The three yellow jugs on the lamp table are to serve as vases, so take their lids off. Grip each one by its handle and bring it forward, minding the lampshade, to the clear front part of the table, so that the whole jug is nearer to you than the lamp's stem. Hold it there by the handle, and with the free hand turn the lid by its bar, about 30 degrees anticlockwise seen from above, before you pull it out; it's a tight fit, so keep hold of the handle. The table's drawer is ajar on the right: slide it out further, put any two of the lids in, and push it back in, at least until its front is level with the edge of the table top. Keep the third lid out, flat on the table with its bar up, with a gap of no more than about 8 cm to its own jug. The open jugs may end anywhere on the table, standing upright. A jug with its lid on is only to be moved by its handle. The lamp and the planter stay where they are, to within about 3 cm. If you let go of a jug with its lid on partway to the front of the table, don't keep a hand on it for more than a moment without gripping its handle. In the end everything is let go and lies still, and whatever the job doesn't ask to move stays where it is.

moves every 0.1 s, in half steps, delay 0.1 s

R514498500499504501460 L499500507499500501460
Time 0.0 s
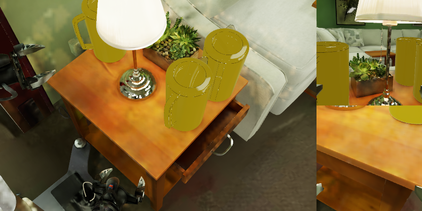C559 R473770341523553582596499474108e467673225 L411716419589502546546498411108e317680318

R528494500496508501460 L499500513499500504460
R565484499492518503460 L496496530497500509460
R595476500489528506460 L492494543496500510473
R622470507486534506460 L491492555496500513486
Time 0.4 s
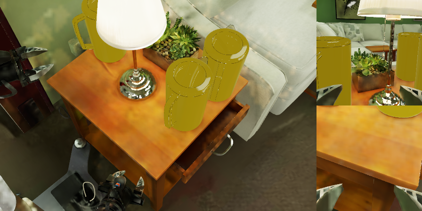C559 R484769339530560574592500462048e469672226 L410716423588509546546498411054e315680322

R630470512485534507460 L490494562495498517500
R629480536487530507468 L491488567495498517500
R624492553487526507484 L491488564495500514500
R613514573487520507500 L491490564495500514500
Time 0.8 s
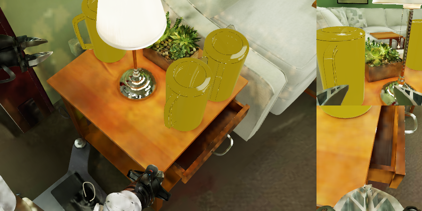C559 R507768344540571558582501443000e472675234 L408716435586522545547498412050e312680331

R607526585490516507500 L490494565495500517500
R585544579493510507500 L490492565495500517500
R570556568494508506500 L490490568493500516500
R546572545494504503500 L491492561495498514500
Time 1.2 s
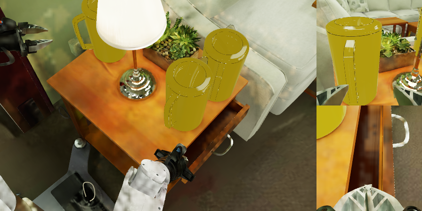C559 R524774357541575551578501437000e474683251 L406717446583534544547499412050e310679342

R530574535 L492492554496498513500
R519566518 L496494535497500509500
R513552513 L496494524
R509534506 L497498511
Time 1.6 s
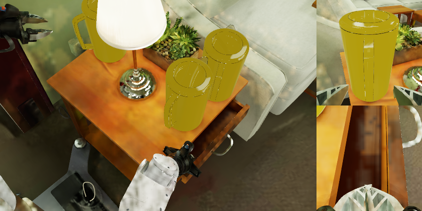C559 R529787364541577550577501436000e473687266 L404716455580542543547500412050e310678352

R504522504 L500498506
R503508503 L501496501
hold
hold
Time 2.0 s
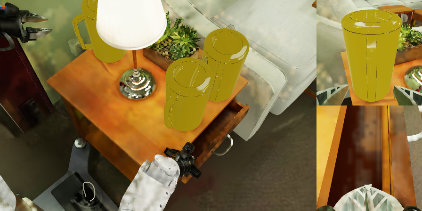C559 R530791364541577549577500436000e472688270 L404716456580542543548500412050e310678353

hold
R507498496 L510504504
R513500490 L517512508
R532500473500504500500 L534532516499500501500
R547500457 L550546523
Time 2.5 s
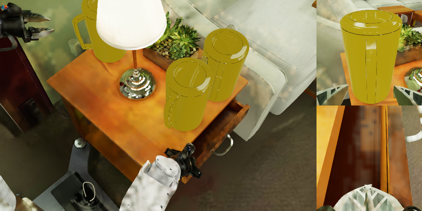C559 R531791364540577550577501436000e473687269 L406718457580542543548500412050e312679355

R567498437499508499500 L568554530
R587498417497514497500 L578560537
R594500410497516497500 L575552537
R591500410499514499500 L570542534
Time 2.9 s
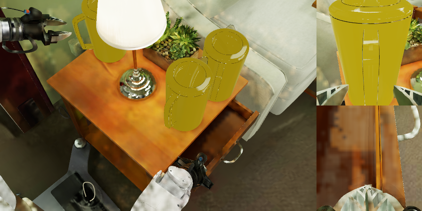C559 R542791354542577548574501433000e475685266 L419728463580542543548500412050e321683363

R588502410499514499500 L553530526
R589502408497514497500 L538522518
R585502410496514499500 L520512511500498500460
R582502413496512499500 L510506504500498500460
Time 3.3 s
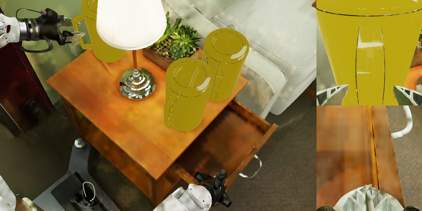C559 R559791337546577545568501427000e478683266 L429734469580542543548500412037e329686369

R568498427499510499500 L504504499500500500464
R557498436499508499500 L503504500500500500482
R533496460 L501504499500500500482
R518492473 L501504499500500500482
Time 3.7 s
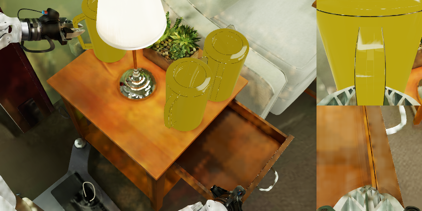C559 R569791327548576543565501424000e481680266 L429734469580542544548500412019e330687370

R496474487 L501504499
R480458495 L501504499
R470444502
R463438512
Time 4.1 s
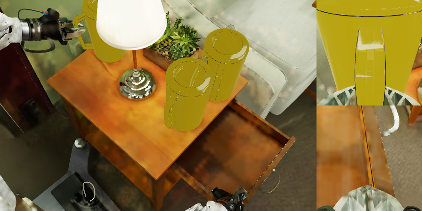C559 R567785325549577541564500423000e481679258 L429734469580542544548500412019e330687370

R472452509
R482468504
R492486500
R499496499
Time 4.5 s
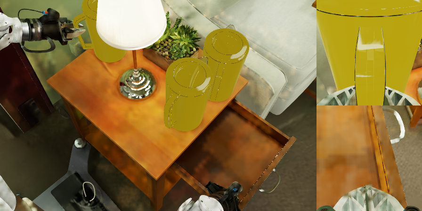C559 R562777326549577542565500424000e480676248 L429734469580542544548500412019e330687370

hold
hold
R492488500499500501540 L499498496
R484476502497500503540 L496496493
R465442510497496506533 L487494476499496501490
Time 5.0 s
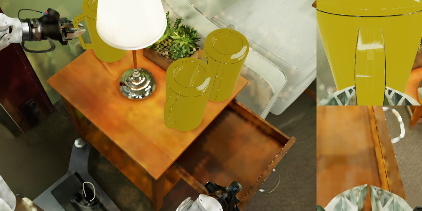C559 R561776326548577541565500424020e481675246 L429734469580542544548500412019e329687369

R449418515496492507513 L478490462500494500490
R435390524496490507500 L468490441500492500490
R425378525494490509500 L461490431501490499490
R420370528494488509500 L458490423501488499490
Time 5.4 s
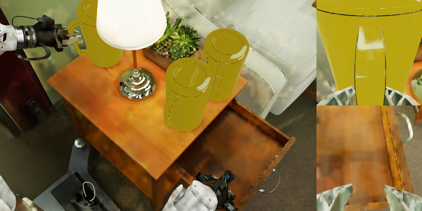C559 R547757329540583539568502427043e482667237 L424734458576543548553500415019e323687357

R423370528496488507500 L456490421501488499490
R421378535496490507500 L461490420501488499490
R419384544496490507500 L462490421501488499490
R415392562497490506500e523490528 L479490418501488499490
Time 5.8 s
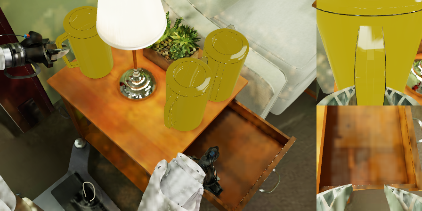C559 R532736334532587537572503431043e484661234 L416734444572543554560500420019e317685341

R413400575497492503500e530498549 L495490419501488499490
R405410581497492503500 L520490416500490497490
R401414588497490503500 L533490415500490497490
R401420590499492501500 L541490415500490497490
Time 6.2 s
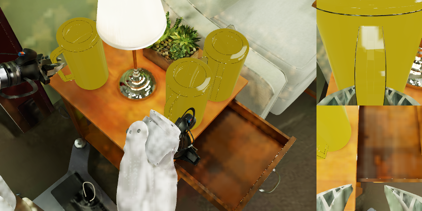C559 R512715349527590535575503434043e491660247 L417734426566543562568501427019e317682322

R398424593501492501500e544468607 L543492413500490497490
R392444593503492500500e550432604 L541494417499490496490
R399458586501496493500 L540494422499490496490
R388480589504496490500 L530496440499492499490
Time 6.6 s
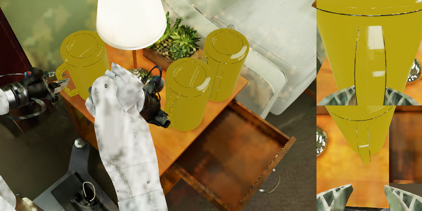C559 R492703367526589537576505435043e497654269 L424734410561542567574501433019e321679311

R384490594507494487500 L523498456
R381498591505496489500e489432640 L511500480
R384496591507496487500e471426647 L504500493
R387494591508496486500
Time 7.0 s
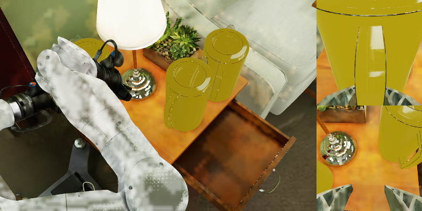C559 R471702384531585542576503436043e496644292 L427734404560543568575500434019e323678306

R387496591507498487500
R388500586505500489500e413448630
R394502584507500487500e401454616
R410506572507502490500
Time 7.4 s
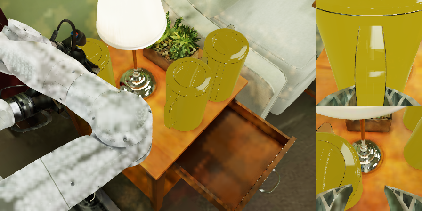C559 R449701401538580546576501436043e483635318 L427734404560543568575500434019e323678306

R422508560506502494500
R448508539504504496500
R466506523e455468529
R487504510e478468514
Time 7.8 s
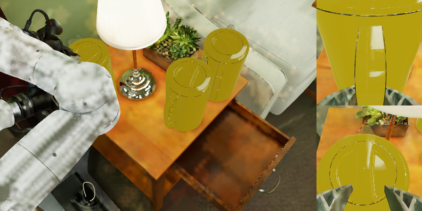C559 R434703412541578548575501434043e468632330 L427734404560543568575500434019e323678306

R503496508
hold
hold
hold
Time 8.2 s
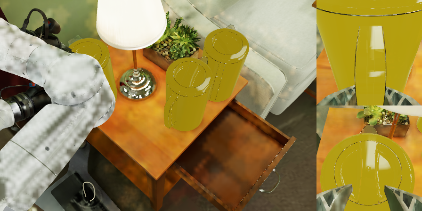C559 R434703413542577548575500434043e465629332 L427734404560543568575500434019e323678306

hold
R506508506
R511516511
R522534521e494492503
R530550529e490494504
R536546529
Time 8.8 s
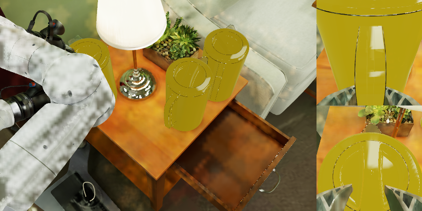C559 R436707416541577549576501434043e465629332 L427734404560543568575500434019e323678306

R530542524
R517528514499500499460
R509516506500500500460
R501506501500500500471
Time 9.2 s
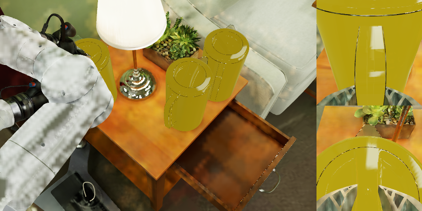C559 R441714421542577548575500434025e464631333 L427734404560543568575500434019e323678306

R500506500500500500480e494486503
R501506499500492500480e506482497
R501504499499484499480
R503504497497470500490
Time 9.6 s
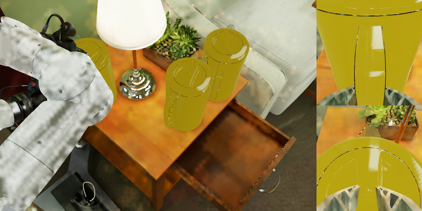C559 R441714421540576551579500438021e466628331 L427734404560543568575500434019e323678306

R504504496499460501490
R506504494500456500490
R506504494499454499490
R507504493499458499490
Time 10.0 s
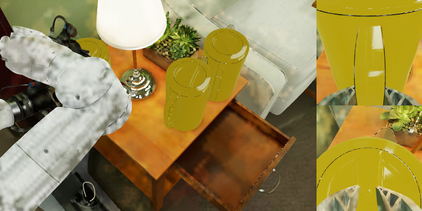C559 R441714421524576560593500462021e474625326 L427734404560542568575500434019e323678306

R507504493499462501490e543494461
R507500493499474501490e529498473
R506496494499488501490
R501482496
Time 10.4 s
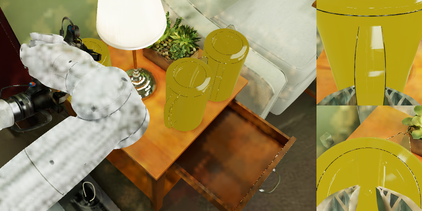C559 R441714421510577564599501484021e481622320 L427734404560542568575500433019e323678306

R501470499
R497452503 L496500504
R497442506 L496500504
R500454503 L499496504
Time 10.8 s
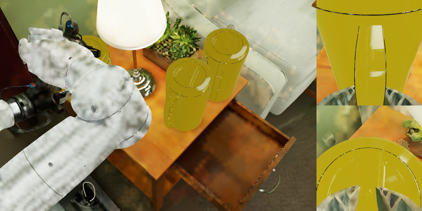C559 R441708420509577563599500486021e482619318 L427734404560543567574500433019e323678306

R501468501 L499498504
R500482500 L499498504
R500490500
R500498500
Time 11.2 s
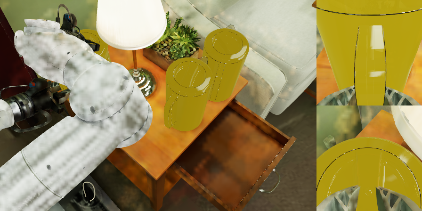C559 R441703421509577564599500486021e482616317 L427734404560543567575500433019e323678306

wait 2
R508498489500504500490
R517498477500506500490
R537500450500512500490
R556502429500518500490
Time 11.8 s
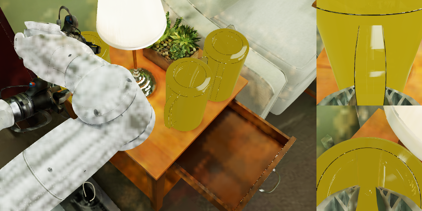C559 R444703417511577563598500482021e484616314 L427734404560543568575500434019e323678306

R574506404499524499490
R582504393500526500490e554512416
R588504390499524501490e557518402 L500496500
R588504393500524503490 L500494500
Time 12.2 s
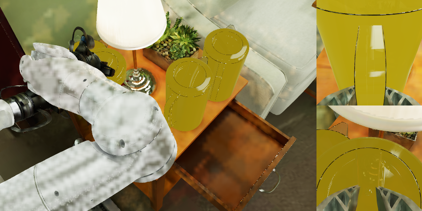C559 R459703398522577560594499466021e493616301 L427734404560543568575500434019e323678306

R592502397500524500490 L499482504
R596502395500522500490 L494472509
R599500398500522500490 L484466534
R598502397500524500490e512524370 L471466556
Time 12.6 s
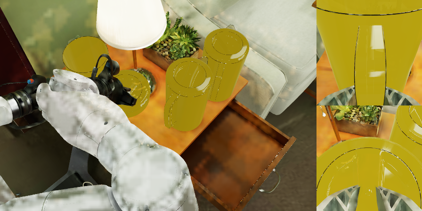C559 R478703378531577556588500452021e500617279 L426731406560543567575500433019e322678307

R598508402500522500490e501534370 L453474591503502500490
R596518404500522503490 L445484614
R601536417499518501490 L454494628504502501490
R604550425499514501490 L473496625
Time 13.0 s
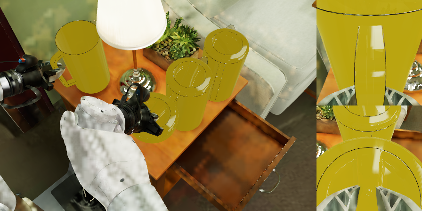C559 R498705360539576552580500440021e500622254 L417728423562543566573499432019e320681316

R608564432499514501490 L513496619503504500490
R609574433499514501490 L541496615
R604584445497510500490 L565494614503504497490
R601588451497510500490 L577494611503504497490
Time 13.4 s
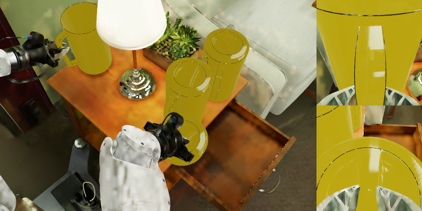C559 R519717348542576549575501434021e497627242 L420729446562543565572500431019e326690335

R590596473499508501490e507530518 L579498605500506497490
R583604492497506500490e516536544 L578498604
R570612517 L563504587501504499490
R564616532 L553510566
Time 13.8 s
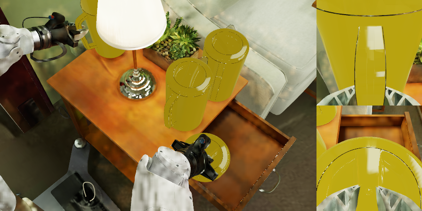C559 R538739345544577547572500431021e499635249 L436730469565542563570500428019e339695356

R558620535 L532520536
R558620532 L517522517
R546616530 L504516501499502501531
R533610529 L500508494499502501531
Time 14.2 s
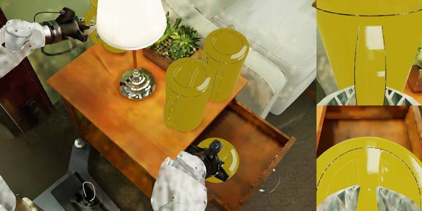C559 R548760352544577546572500431021e500644265 L439733474565542563570500428021e344695363

R510602524e471582561 L483492480500502500525
R497592520e465580550 L467488465500500500506
R488582519 L448478447497502503500
R483572520500496500490 L440470433496504504500
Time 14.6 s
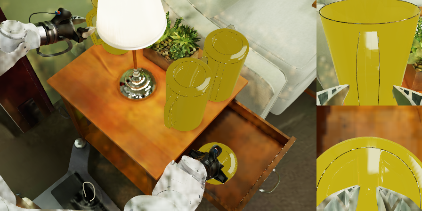C559 R549781357544577546572500431021e494660278 L434729468566542562569500427048e338694359

R473554524500486500490 L447466429496512513500
R466542529500478500490 L457470424492518520500
R459524536501468499490 L475466425489528528500
R452512537499460499490 L486468425486536534500
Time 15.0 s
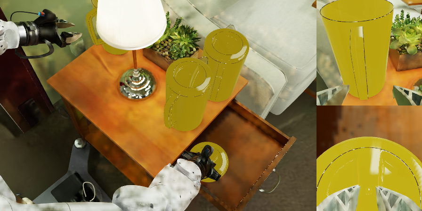C559 R544789362538577552580501440021e489668285 L426723456567552553561503421048e327690356

R459506533499466499490 L496466427486536534500
R468504530500476500490 L502468424488534533500
R476506522501486499490 L523464413489528528500
R483508512 L537464405492522526500e462364622
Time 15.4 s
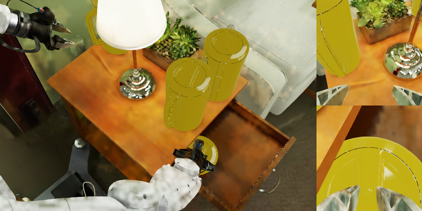C559 R536790369527577559591501458021e487669288 L426716440563571532540505409048e318677370

R489504503499498499514 L548472388493516527500e489358626
R496496499499500499510 L555476375492510526500e531380620
R498480490500500500508 L565476365493506524500e567416609
R498470479 L567472362496504521500e599462593
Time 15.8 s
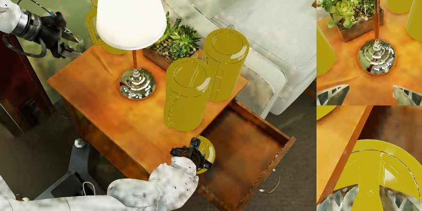C559 R534790369526577559591500459030e489667286 L439709420556580522532503405048e321659391

R498452459 L576480367502502510500e607510562
R492442445 L587488373506500500500e614546538
R500432428499512501500 L597504380508498483500e599568507
R506426419499520501500e528440396 L596518398508496472500
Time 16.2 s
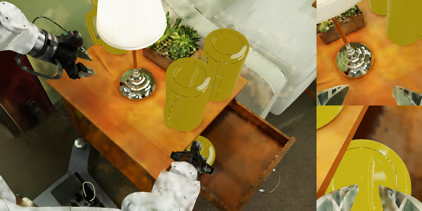C559 R534778359529577557590499456030e496656274 L455705399558577528536506407048e337664398

R514422419501530501513e514448394 L584534408508492472500
R524418423504540501513 L582540404505492472500
R519430443503534503508 L582542404505492472500
R516446457501526501500 L581544408507490473500
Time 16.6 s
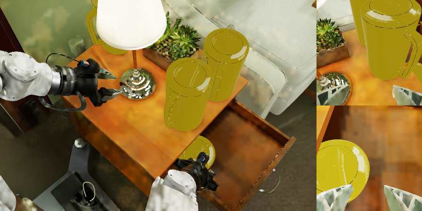C559 R539764343541577549577500436043e499647257 L474708384572558539545504411048e351679390

R508468477500514500500 L571542416505492477500
R501486490500506500500 L564540423505494480500
R499496499 L545530448504496487500e532538442
L525526463503498494500e516528452
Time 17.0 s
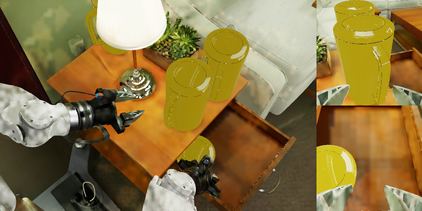C559 R540760340544577546573499431043e499644253 L487712372578544545551500414048e362689380

L507518484
L501512490
L499508496
L499506496
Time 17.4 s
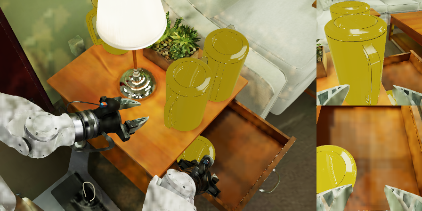C559 R540760340544577546572500431043e499644253 L489714370578542547552500414048e363692375

L499506496
L499506496
L499506496
L499504496
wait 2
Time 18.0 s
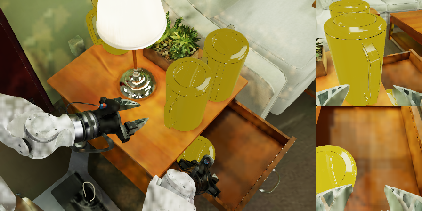C559 R540760340545577546572500431043e499644253 L489715369578542547552500414048e364692375

hold
L510508501500496500500
L517516503500490500500
L537532508500478500500
L554548513500470500500
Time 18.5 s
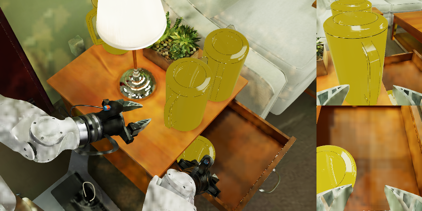C559 R540760340545577546572500431043e499644253 L491717370575542551556500417048e368693371

L561556523499466501500e584516405
L559554537501462501500e586504403
L547554543499466501500
L540548548499474504500
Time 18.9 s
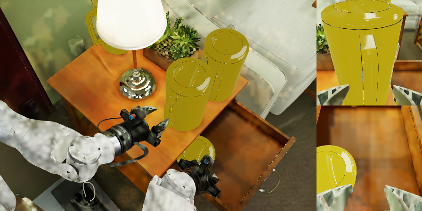C559 R540760340545577546572500431043e499644253 L503727374562542567574499432048e384695355

L535530550501484501500
L529520542500492500500
L515512531501496501460e515494493
L510504521500498500460e507498493
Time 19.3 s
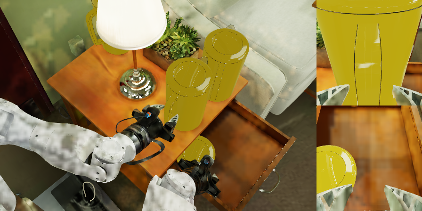C559 R540760340545577546572500431043e499644253 L510733382555542572580500440042e393692350

L503504508499498499465
L497504506500498500482
L497504503499500501482
L497504503499500501482
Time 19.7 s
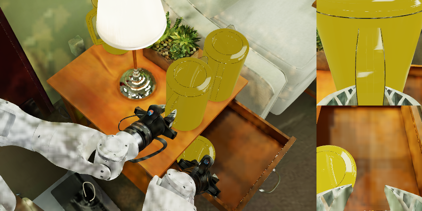C559 R540760340545577546572500431043e499644252 L511733383555542573580500440019e394691350

L497504503
L497504503
L497504503
L497504503
L497504503
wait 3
R494488500 L494500500
R487476502499502501500 L489496500500502500490
R472448506497502503500 L470494499500510500490
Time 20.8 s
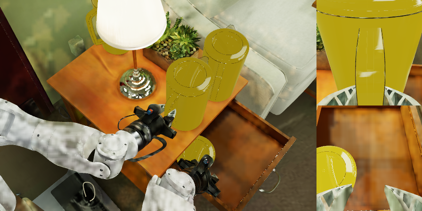C559 R539758340545577545572499430043e499642251 L510733383555543572580499440019e390693352

R458422509497502506500 L453490499500518500490
R446396515497502506500 L431490497501526499490
R439382516496502507500 L418490493501530499490
R435376526497502506500 L408490491501532499490e359502559
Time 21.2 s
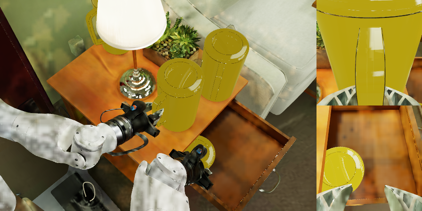C559 R529740341542581540570500428043e498636246 L496733384565543562569500428019e372695361

R437378531499504504500 L408490489501534499490e359484559
R433382541499504504500 L407492493501532499490
R434382548497504503500 L405492497501532499490
R429392559499504501500e518488553 L407492496501532499490
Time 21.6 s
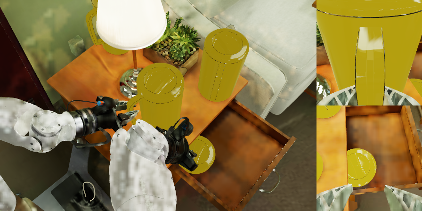C559 R516717346541584535565500424043e499631247 L477733383578543545550500413019e346689374

R426402565500504500500e519490572 L408492494501532499490
R412430573504506499500 L424494495501528499490
R405448581506508494500 L436496497501524499490
R392474582504508493500 L462498496501514499490
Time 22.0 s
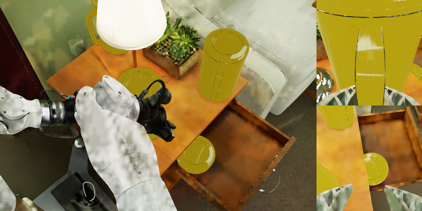C559 R501702358545583532559500419043e501628266 L461733382586543528532499405019e328676384

R388484586507508490500 L480500497501508499490e479482502
R391498584506506491500e466458665 L496498496
R396504581504504493500e444430658
R426504565504502490500
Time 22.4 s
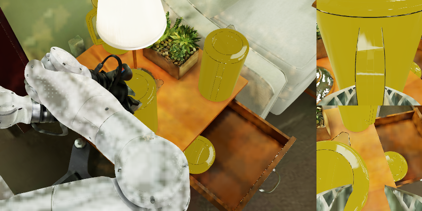C559 R479700375551580532553501415043e497623294 L458733382587542526529499404019e323671385

R441510555503500491500
R461512534e457476561
R473510522500498497500e467470540
R495502511
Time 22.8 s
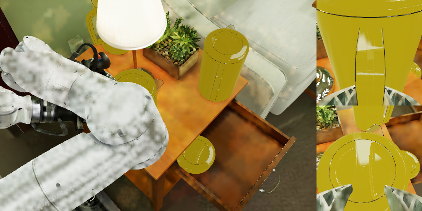C559 R470702383554577534553501415043e489617309 L458733382587542526528500404019e323671385

hold
hold
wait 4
R506508503
R511516508
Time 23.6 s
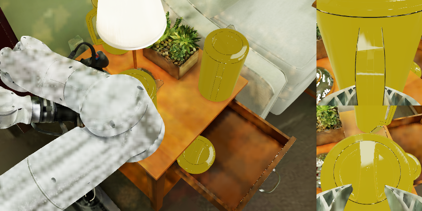C559 R470702383554577534553500415043e487615311 L458733382587542526528500404019e323671385

R524534515e492494509
R534548519e489494511
R541548518
R537546516
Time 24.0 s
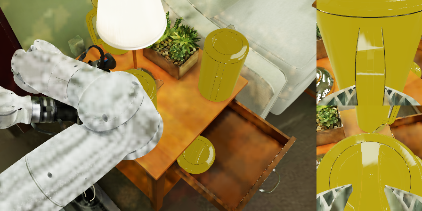C559 R475709387554577534553501415043e486615312 L458733382587542526528500404019e323671385

R523536511
R516524507e489494511
R506510503500500500460e486482512
R507500501500500497460
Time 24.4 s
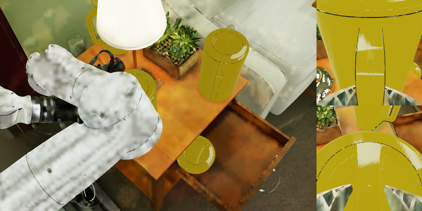C559 R479715389554577534553500415029e486617313 L458733382587542526528500404019e323671385

R501500499500498497471
R500500500500494500478
R500502500500482500478
R501500499500470500478e519480469
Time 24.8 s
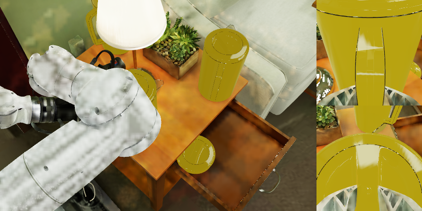C559 R479715389552577537557500418023e486614312 L458733382587542526528500404019e323671385

R501500499500462500490e526478456
R501500496500458500490
R501500496500456500490
R501502496500456500490
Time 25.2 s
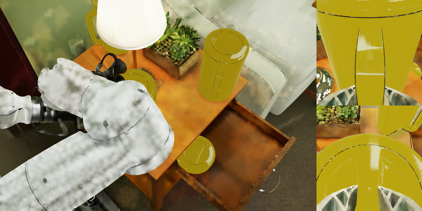C559 R479715389541577549576500436023e490611304 L458733382587542526529500404019e323671385

R501500496500464500490
R501500496500472500490
R501492496500484500490
R500486497500492500490e508498477
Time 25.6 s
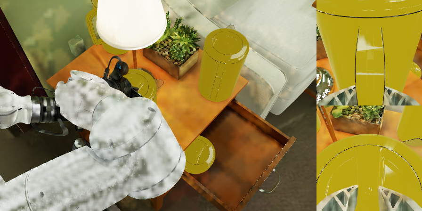C559 R480715389529577557589500455023e494608296 L458733382587542526528500404019e323671385

R499472501e505494480
R499460504 L497502503
R497446506 L496506504
R499440507 L496506504
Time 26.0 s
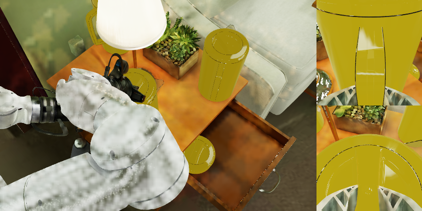C559 R480709388527577558591500458023e494605291 L458734382587542525528500404019e323671385

R499456504
R500468503
R500484503
R500492503
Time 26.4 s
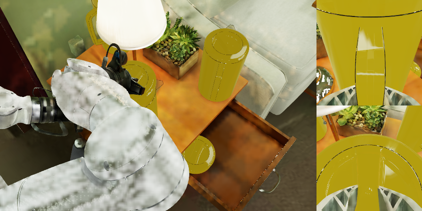C559 R480703388527577558591500458023e494602289 L458734382587542526528500404019e323671385

hold
hold
R510498490500504500490
R520498480
R543498456500510500490
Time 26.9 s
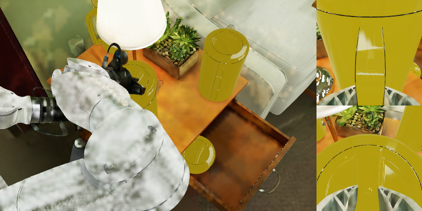C559 R481702387528577558590500457023e494602287 L458734382587542526528500404019e323671385

R564498434500516500490
R586502414500522500490
R598506405500524500490e518530389
R605514404500526500490e515542389
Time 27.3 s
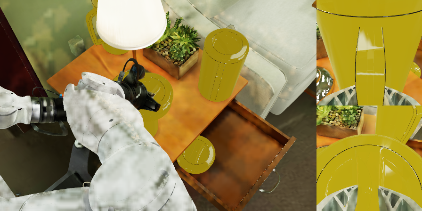C559 R494702374535577554585500447023e497603273 L458733382587542526528500404019e323671385

R602522407500528503490
R602538415499528501490 L500492500
R602548426500528500490 L500484500
R597570443500524500490e505548472 L485474510500498500490
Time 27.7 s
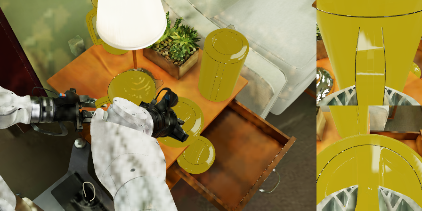C559 R518708355545576546572500430023e499611256 L458732382587542526528500404019e322669386

R591588455500520500490e511550494 L471468522
R586604469499516501490 L441474540501496501490
R585612476499514501490 L417482553499494501490
R583616478497514500490 L395498565500492503490
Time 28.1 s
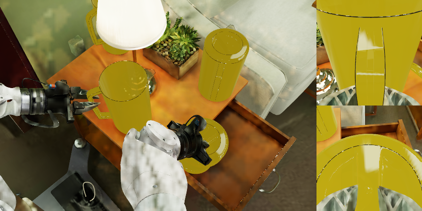C559 R533725350549577542564501423023e500619256 L450727388587542528531500405019e318660389

R585616476499514499490 L386502571500494503490
R583614480499514499490e506574545 L384508577500492503490
R582612482499514499490e501582545 L385510586501492504490
R569608489500512500490 L391514589501492504490
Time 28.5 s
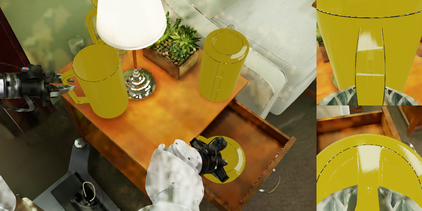C559 R552750345553577535555500416023e502633268 L426725405585541533537499407019e312635393

R561606492500510500490 L392512593501492504490
R544598498 L399514595501492504490
R531592500 L404516599501492504490
R516586501 L422520586500494503490
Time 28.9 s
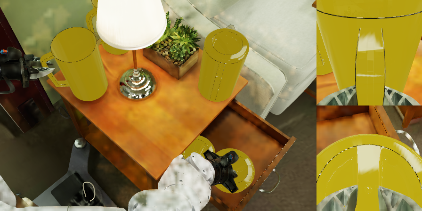C559 R560768345555577533551501414023e500647277 L409726421583541537541499409019e313624395

R508580500 L435524573e506498506
R503574500 L460528544e503512503
R501568499 L475530526
R500556497 L489522509500498500531
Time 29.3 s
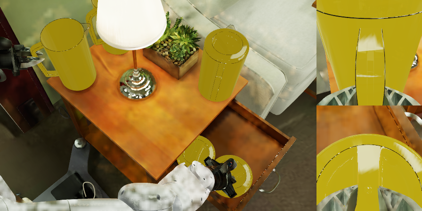C559 R562783345555577533551501414023e493660284 L398731432582542538542500409019e314623395

R499548499 L490512507501496501531
R500532500 L476498493501498501525
R500522500 L459490482499500501506
R499506499499500499514 L436484471
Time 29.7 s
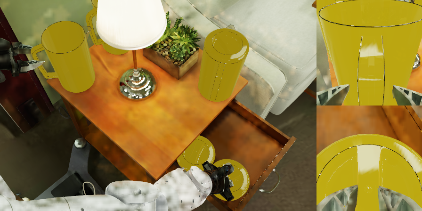C559 R562792345555577533551500414023e487669288 L395730432583540539543500410048e314622395

R493496496499500499513 L425478469
R480474489500500500510 L433488471497498506500
R471456478 L449494478497498506500
R459446474e553432429 L470500488
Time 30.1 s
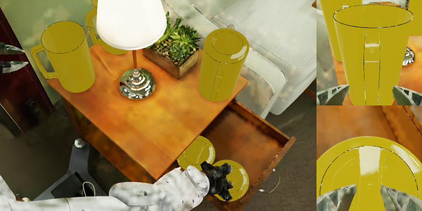C559 R559787343556576533551500414034e491664284 L384725426582542539543499410048e316615396

R452444472e541438426 L487500499
R463456484 L496502501
R476468493 L494504503
R486488495 L494504503e489502492
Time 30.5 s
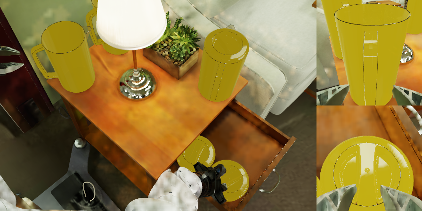C559 R553779339555577533551500414034e497655275 L383725426582542539543499410048e315614395

R496498496 L494504503e489502492
L497502503
L497504500
hold
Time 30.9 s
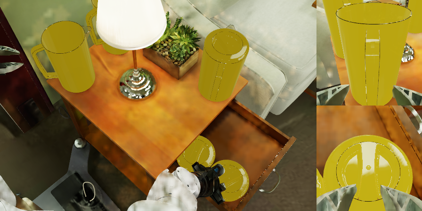C559 R552778339555577533551500414034e498654273 L382725426582542539544500410048e314614394

hold
hold
hold
hold
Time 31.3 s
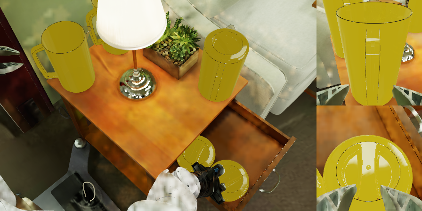C559 R552778339555577533551500414034e498654273 L382725426582542539543500410048e314614394

hold
R507498487500500500466 L497498497
R514498477500502500466 L494496494
R536496449500506500480 L503492486499502501500
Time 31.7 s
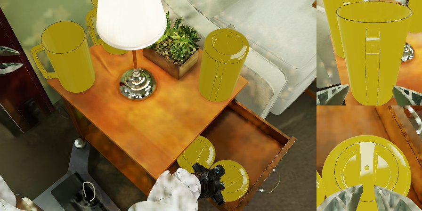C559 R553778337555577533551500414000e498653271 L382725426582542539544500410048e314613394

R551494430500508500500 L510490479497502503500
R571498404499510499500 L525490471494502506495
R575502400500508500500 L538492467492502506495e493478487
R568518410499506501500 L550488465493502504500e490482485
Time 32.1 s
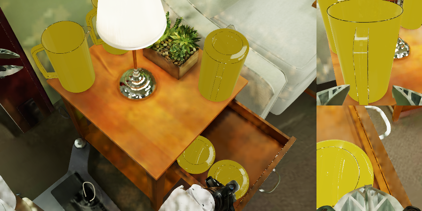C559 R563777324556576531548501412000e498653267 L385725421580547537543498410046e315611394

R561532423497506500500 L555486467493502504500
R540546456497500497500e478556512 L555486467493502504500
R524554478497496497500e471568524 L556486468493502504500
R504552499490486496500 L555488467493502504500
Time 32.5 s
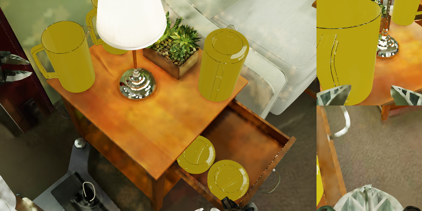C559 R574786310557577530547499412000e495660266 L395724413578553533542495409044e314607392

R494540509484476490500 L556486465493502504500
R486524517477462486500 L558484469494504506500
R483514514470452485500 L559480474497506506500
R480506520471448483500 L559476479499510507500
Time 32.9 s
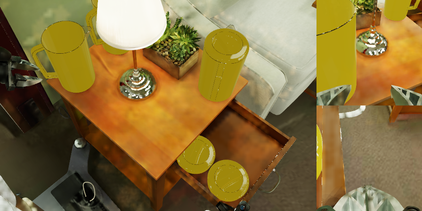C559 R572791312556577531567480428000e492666271 L406722407576559528540493408044e314606391

R475502529473446482500 L561476481499512507500
R455506543479442485500 L562472485502514507500
R440510556484440487500 L565472485500514508500
R427512563487438487500 L565470485500514508500
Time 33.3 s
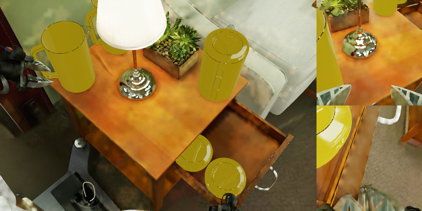C559 R569790317554575539583462459000e493665274 L415720404573565522533494406044e314607391

R422512566489436489500 L568468485502514507500
R420512565489436489500e497502514 L566470484503514508500
R423510565490438487500e496506516 L565468485503514508500
R426508565496444490500 L566468486502514507500
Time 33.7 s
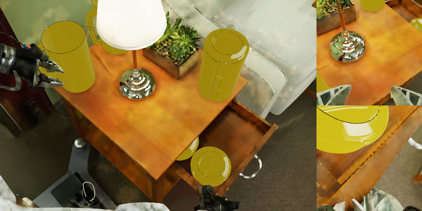C559 R556792329540574554587451503000e493664277 L426716400568571515524497403044e313614393

R422508566496446490500 L566468486503512506500
R420508568498450493500 L566468489503512506500
R418508570500454497500 L565468488500512506500
R416508572501456499500 L566468492500512506500
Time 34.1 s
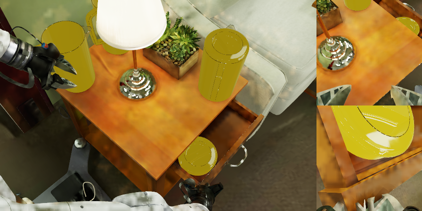C559 R540793343521573564575445538000e490666283 L438712396563577508514499401044e316635396

R413506572503456497500 L566468492502512507500
R413506569503460497500 L568468491502512507500
R416508566501462499500 L568468488502512507500
R423506559501472501500 L562472488502512507500
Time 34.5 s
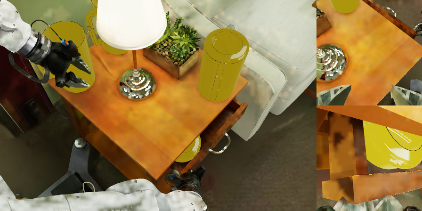C559 R527793354506572569562443554000e488668288 L449708393558581502506499400044e327652400

R431504553501480504500 L554474496503512508500
R447502540501488504500e493504510 L541480498504510507500
R461500532501494504500 L531486502504506504500
R478496517 L516492501
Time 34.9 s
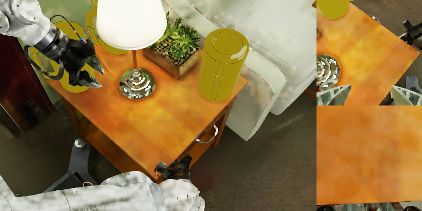C559 R517794362497572569555444562000e485669292 L458704390554584498499499400044e341645408

R489494506 L507496504e510472510
R510482487 Le504468507
R525472471 L497500506
R545458454 L499500504
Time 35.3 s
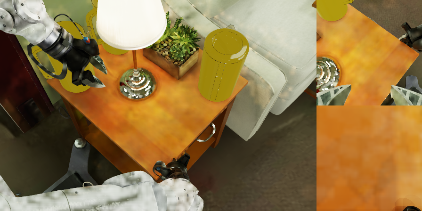C559 R516792362495572569555444562000e488667291 L460703390553585498498500400044e344640410

R550450448500504503500
R546438461503518511540 Le503472506
R536432474504528518540 Le503466506
R523420497506540525538 L496500504
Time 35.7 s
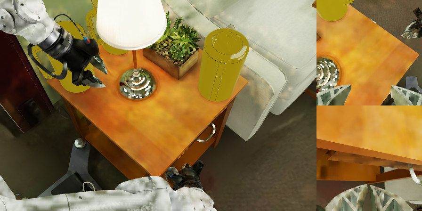C559 R525782352497571570563447557020e495656285 L460703390553584498498500400044e344638410

R517410511509550531518
R509402523512554534506e527424435
R509404520510554535500e519432426 Le504472504
R513396532517550534500 Le504468504
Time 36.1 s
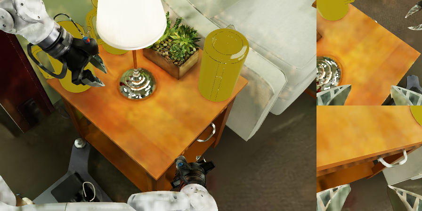C559 R529766353508569572588461528048e501641275 L460703391553585499498500400044e344636411

R519392541520544531500
R526388548526536528500
R533380558530530524500
R539380563533528521500
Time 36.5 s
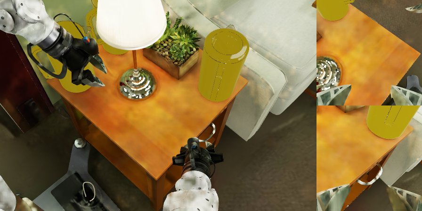C559 R534745360516561578598480495048e502633263 L459703391553585499498500400044e344633411

R539378566534526519500e495496465 Le506474503
R531394572530522515500e497502480 Le506472503
R525408575524518512500
R508438575514510508500
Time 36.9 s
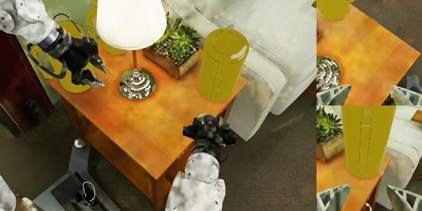C559 R541723373524546585597496475048e502631259 L459703391553585499498500400044e344630411

R501456574507504504500
R497474555
R498484537 Le507476501
R500494517 Le507478501
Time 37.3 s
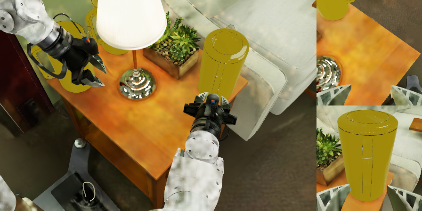C559 R542716385525543587596500472048e502630264 L460703390554584498498499400044e344629411

R499496507
hold
hold
hold
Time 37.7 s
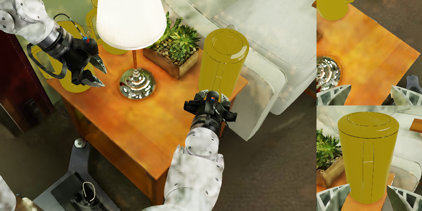C559 R542715386525543587596500472048e502630265 L459703391553585499498500400044e345628411

hold
hold
hold
hold
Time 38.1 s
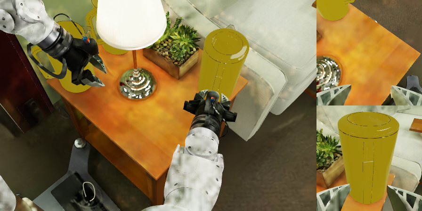C559 R542715386525543587596500472048e502631265 L459703391553585499498500400044e345627411

R504510513
R509520525
R513542555
R521558576
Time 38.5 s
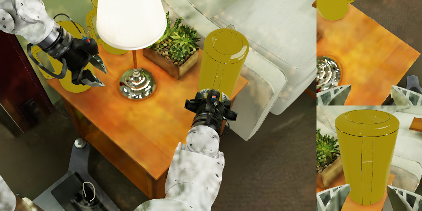C559 R543718389526543587596500471048e502633270 L459703391553585499498500400044e345627411

R520564589
R524560590
R521546579
R518536565
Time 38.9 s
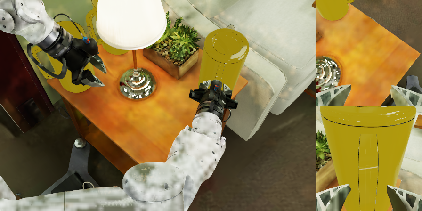C559 R548731408525543587596501472048e497647290 L459703391553585499498500400044e345627411

R513520541501498499460
R506510523501498499460
R507504507499500499466
R501502504500500500482
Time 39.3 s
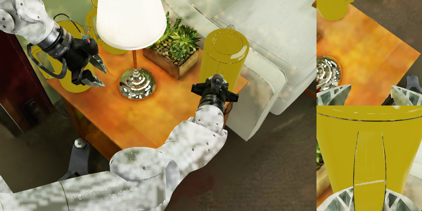C559 R550734413525542587596500473019e491654299 L459703391553585499498500400044e345627411

R499502501500500500482
R497502500500500500482
hold
hold
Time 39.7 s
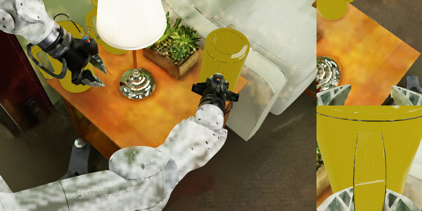C559 R550734413525542587596500472019e491654299 L459703391553585499498500400044e345627411

hold
R493498496
R490494490500496500490
R476492468500490500490
R465490450500486500490
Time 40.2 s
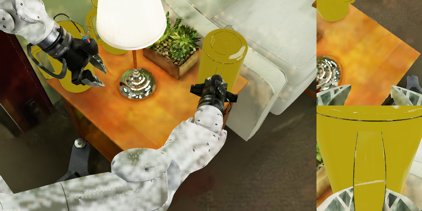C559 R548734411523543588597500475019e493652296 L459703391553585499498500400044e345627411

R449490423500482500490 L508498497500504500500e507484501
R439490407501476499490 L514498494500506497500e510482501
R432492398503472500490 L530494493500514489500
R432492398503470500490 L541494487498520484500
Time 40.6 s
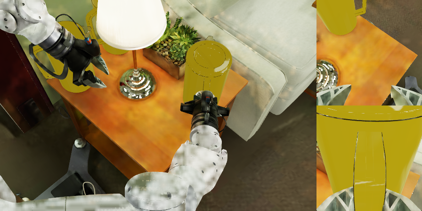C559 R536733396509543590600500490019e499645281 L462703389555583496494499400044e346625412

R434492399501468499490e507484412 L552496481497524483500
R435492400500466500490e503490417 L558498475496528482500
R436492399501468501490 L555500478496526482500
R435492400503466500490 L548502482497522483500
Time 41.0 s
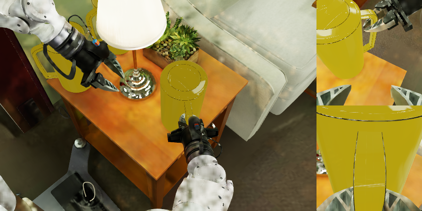C559 R518733372483543588598500519019e501641264 L475700383565573481472499404044e351626413

R441494409503470500490 L539506485497518489500
R449498420503474500490 L534510485497514492500
R462498444503480500490 L534514485497514492500
R477500464501488499490 L531520485497514492500
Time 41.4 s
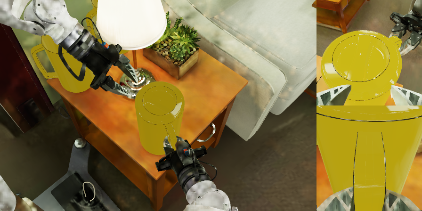C559 R507733356467543584593501537019e500639256 L482700380568567472462500408044e356628413

R493500485 L524518493497510494500
R499500496 L515516496497506497500
L507508498e506516500
L500506500e500512500
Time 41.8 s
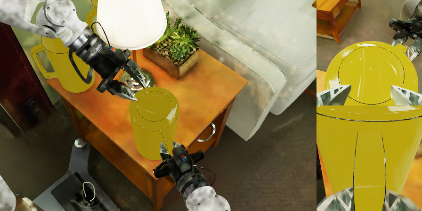C559 R505734353464542583592500540019e500639254 L486703378568564466455500411044e361630413

hold
hold
hold
L507508498
L514514494
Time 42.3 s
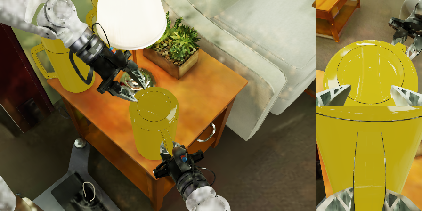C559 R505734353464542583592500540019e500639254 L487704378569564465455500411044e361631413

L528530485500498500500
L538542478500496500500
L539544474
L535540478
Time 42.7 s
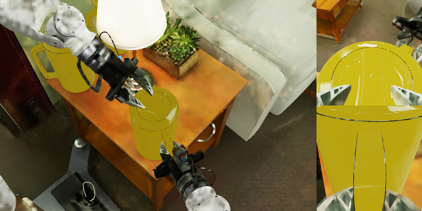C559 R505734353464542583592500540019e500639254 L493709374569564467457500410044e367634413

L525528488
L515520493
L507512498501498501460
L501506499501500501460
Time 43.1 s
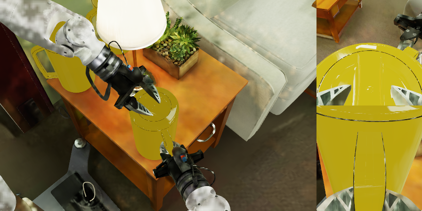C559 R505734353464542583592500540019e500639254 L497714372569564467457500410037e373637412

L499502499500498500470
L499502499500494500479
L499502499500480500479
L499502499499470501479
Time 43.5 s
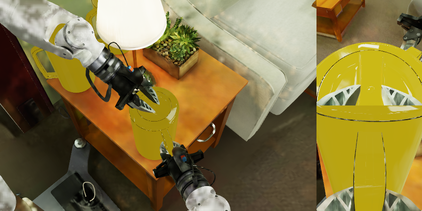C559 R506734353464542583592500540019e500639254 L498714373572564473464500407022e373639411

L497502497499464501490e486540495
L497502497500458500490e491548492
L497502497499456499490
L497502497500458500490
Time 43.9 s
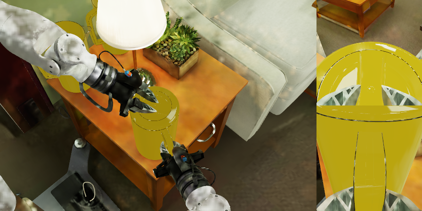C559 R506734354464542583592500540019e500639254 L498714373576564492489500401022e372645411

L499502496499466501490
L499500496499474501490
L500494497500484500490
L500486497
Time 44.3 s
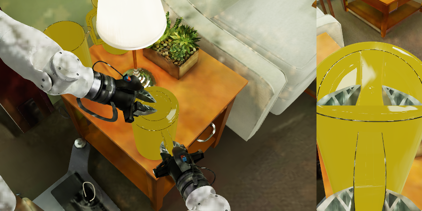C559 R505733353464542583592500540019e500639254 L497714373576565510513500401022e375650408

L501470499
L504456499
R504500499 L507442501e496494501
R504502499 L509436503e494494503
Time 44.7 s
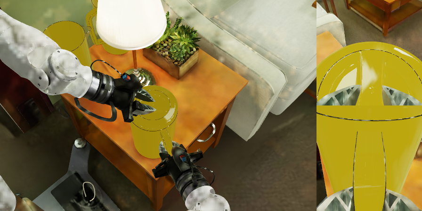C559 R506734353464543583592500540019e500639254 L497708373575565510513500401022e376650408

L501456501
L503470500
L503482503
L501490501
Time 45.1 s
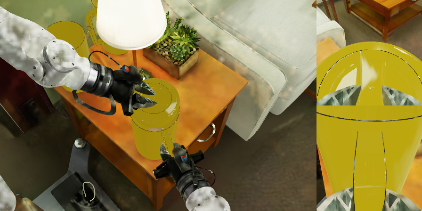C559 R506734353464543583592500540019e500639254 L497702373576565510513500401022e375649409

L500496500
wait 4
L489498506
L476498510500496500490
L447496521500492500490
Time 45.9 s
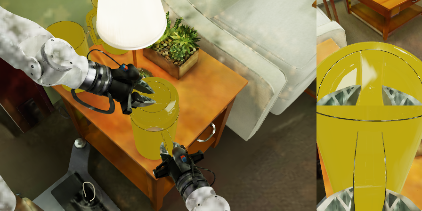C559 R505734353464543583592500540019e500639254 L496701374576564511514500401022e373648409

L421498524497492500490
L397500540499488501490
L385502550500486500490
L385504558500484500490e367488485
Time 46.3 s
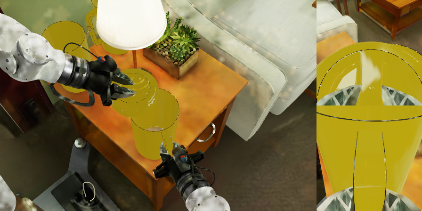C559 R505734353464542583592500540019e500639254 L477700383575564518523500403022e354645410

L386512562499484501490e367482474
R501498499500500500531 L407528558499486501490
R501498499500500500531 L423548553499486501490
R510492484499500501524 L451584533499488501490
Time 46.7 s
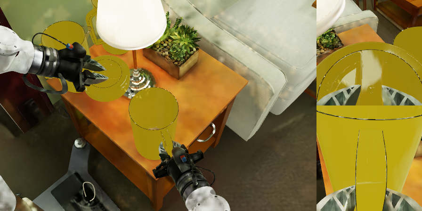C559 R505733353464542583591500540043e500639253 L458704396573563526533500406022e335643407

R515488470499500501506 L469612520497490503490
R529476447 L486638506496492504490
R534468430 L497644506499492504490
R538466417 L501648501497496506490e535578487
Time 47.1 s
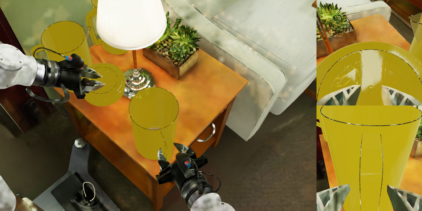C559 R509728344463542583591500541049e499637248 L456726400572563531540500408022e335650404

R536468415 L504646504e531578480
R530476429 L507640507
R525484446 L507634507
R514492469 L504614504
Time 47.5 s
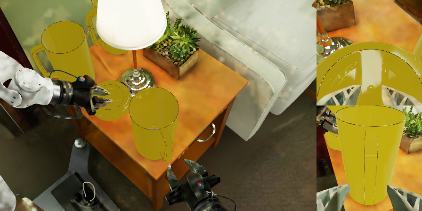C559 R514723331463542583591500541049e496634239 L459753401571564531540500408022e342662402

R510498481 L500598503
R504502493 L499570499
R503502494 L496552496e508530480
R500502497 L497532494e501522484
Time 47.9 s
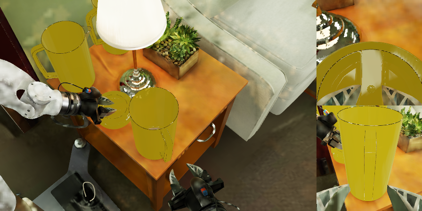C559 R515722329463542583591500540049e495634238 L459767402570564531540500408022e347669399

R500504497 L497524497
R500504497 L496510496500500500517
R501504496 L494500494500500500517
R499504496 L479484488500500500514
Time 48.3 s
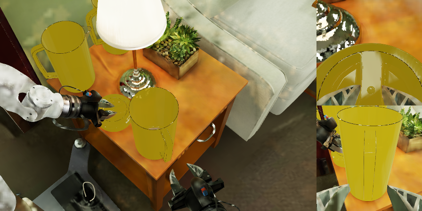C559 R515722329463542583591500540049e495634238 L459769402570564531540500408030e346671397

L466472484
L446452472
L432438464
L430434463
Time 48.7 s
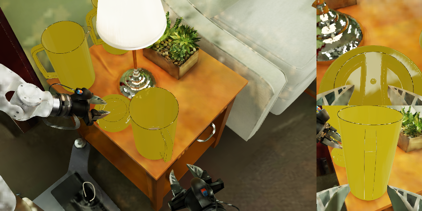C559 R515722329463542583591500540049e495634238 L451761400570564532541501409037e340666398

L437434464
L456454474
L469472481
L484490487
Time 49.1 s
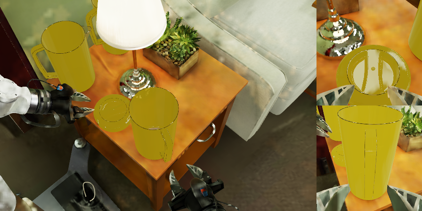C559 R515723329463542583591500540049e495634238 L441748395570564531541500409037e329657399

L491500492
L497506494
L496506496
L496506496
L496506496
L497504497
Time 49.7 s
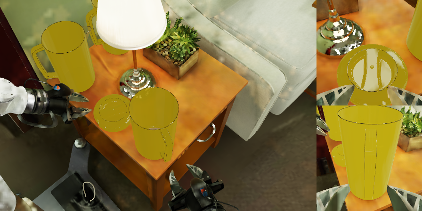C559 R515723329463542583591500540049e495634238 L440748394570564531540500409037e328655399

hold
hold
hold
hold
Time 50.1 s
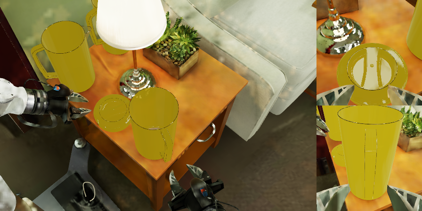C559 R515723329463542583591500540049e495634238 L440748394570564531540500409037e328656399

hold
hold
hold
hold
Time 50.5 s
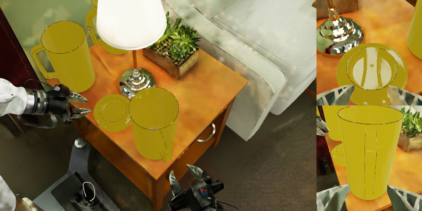C559 R515723329463542583591500540049e495634238 L440748394570564531540500409037e328656399

hold
hold
hold
hold
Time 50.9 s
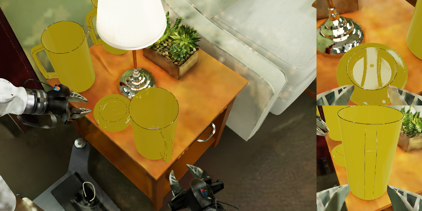C559 R515723329463542583591500540049e495634238 L440748394570564531540500409037e328656399

done
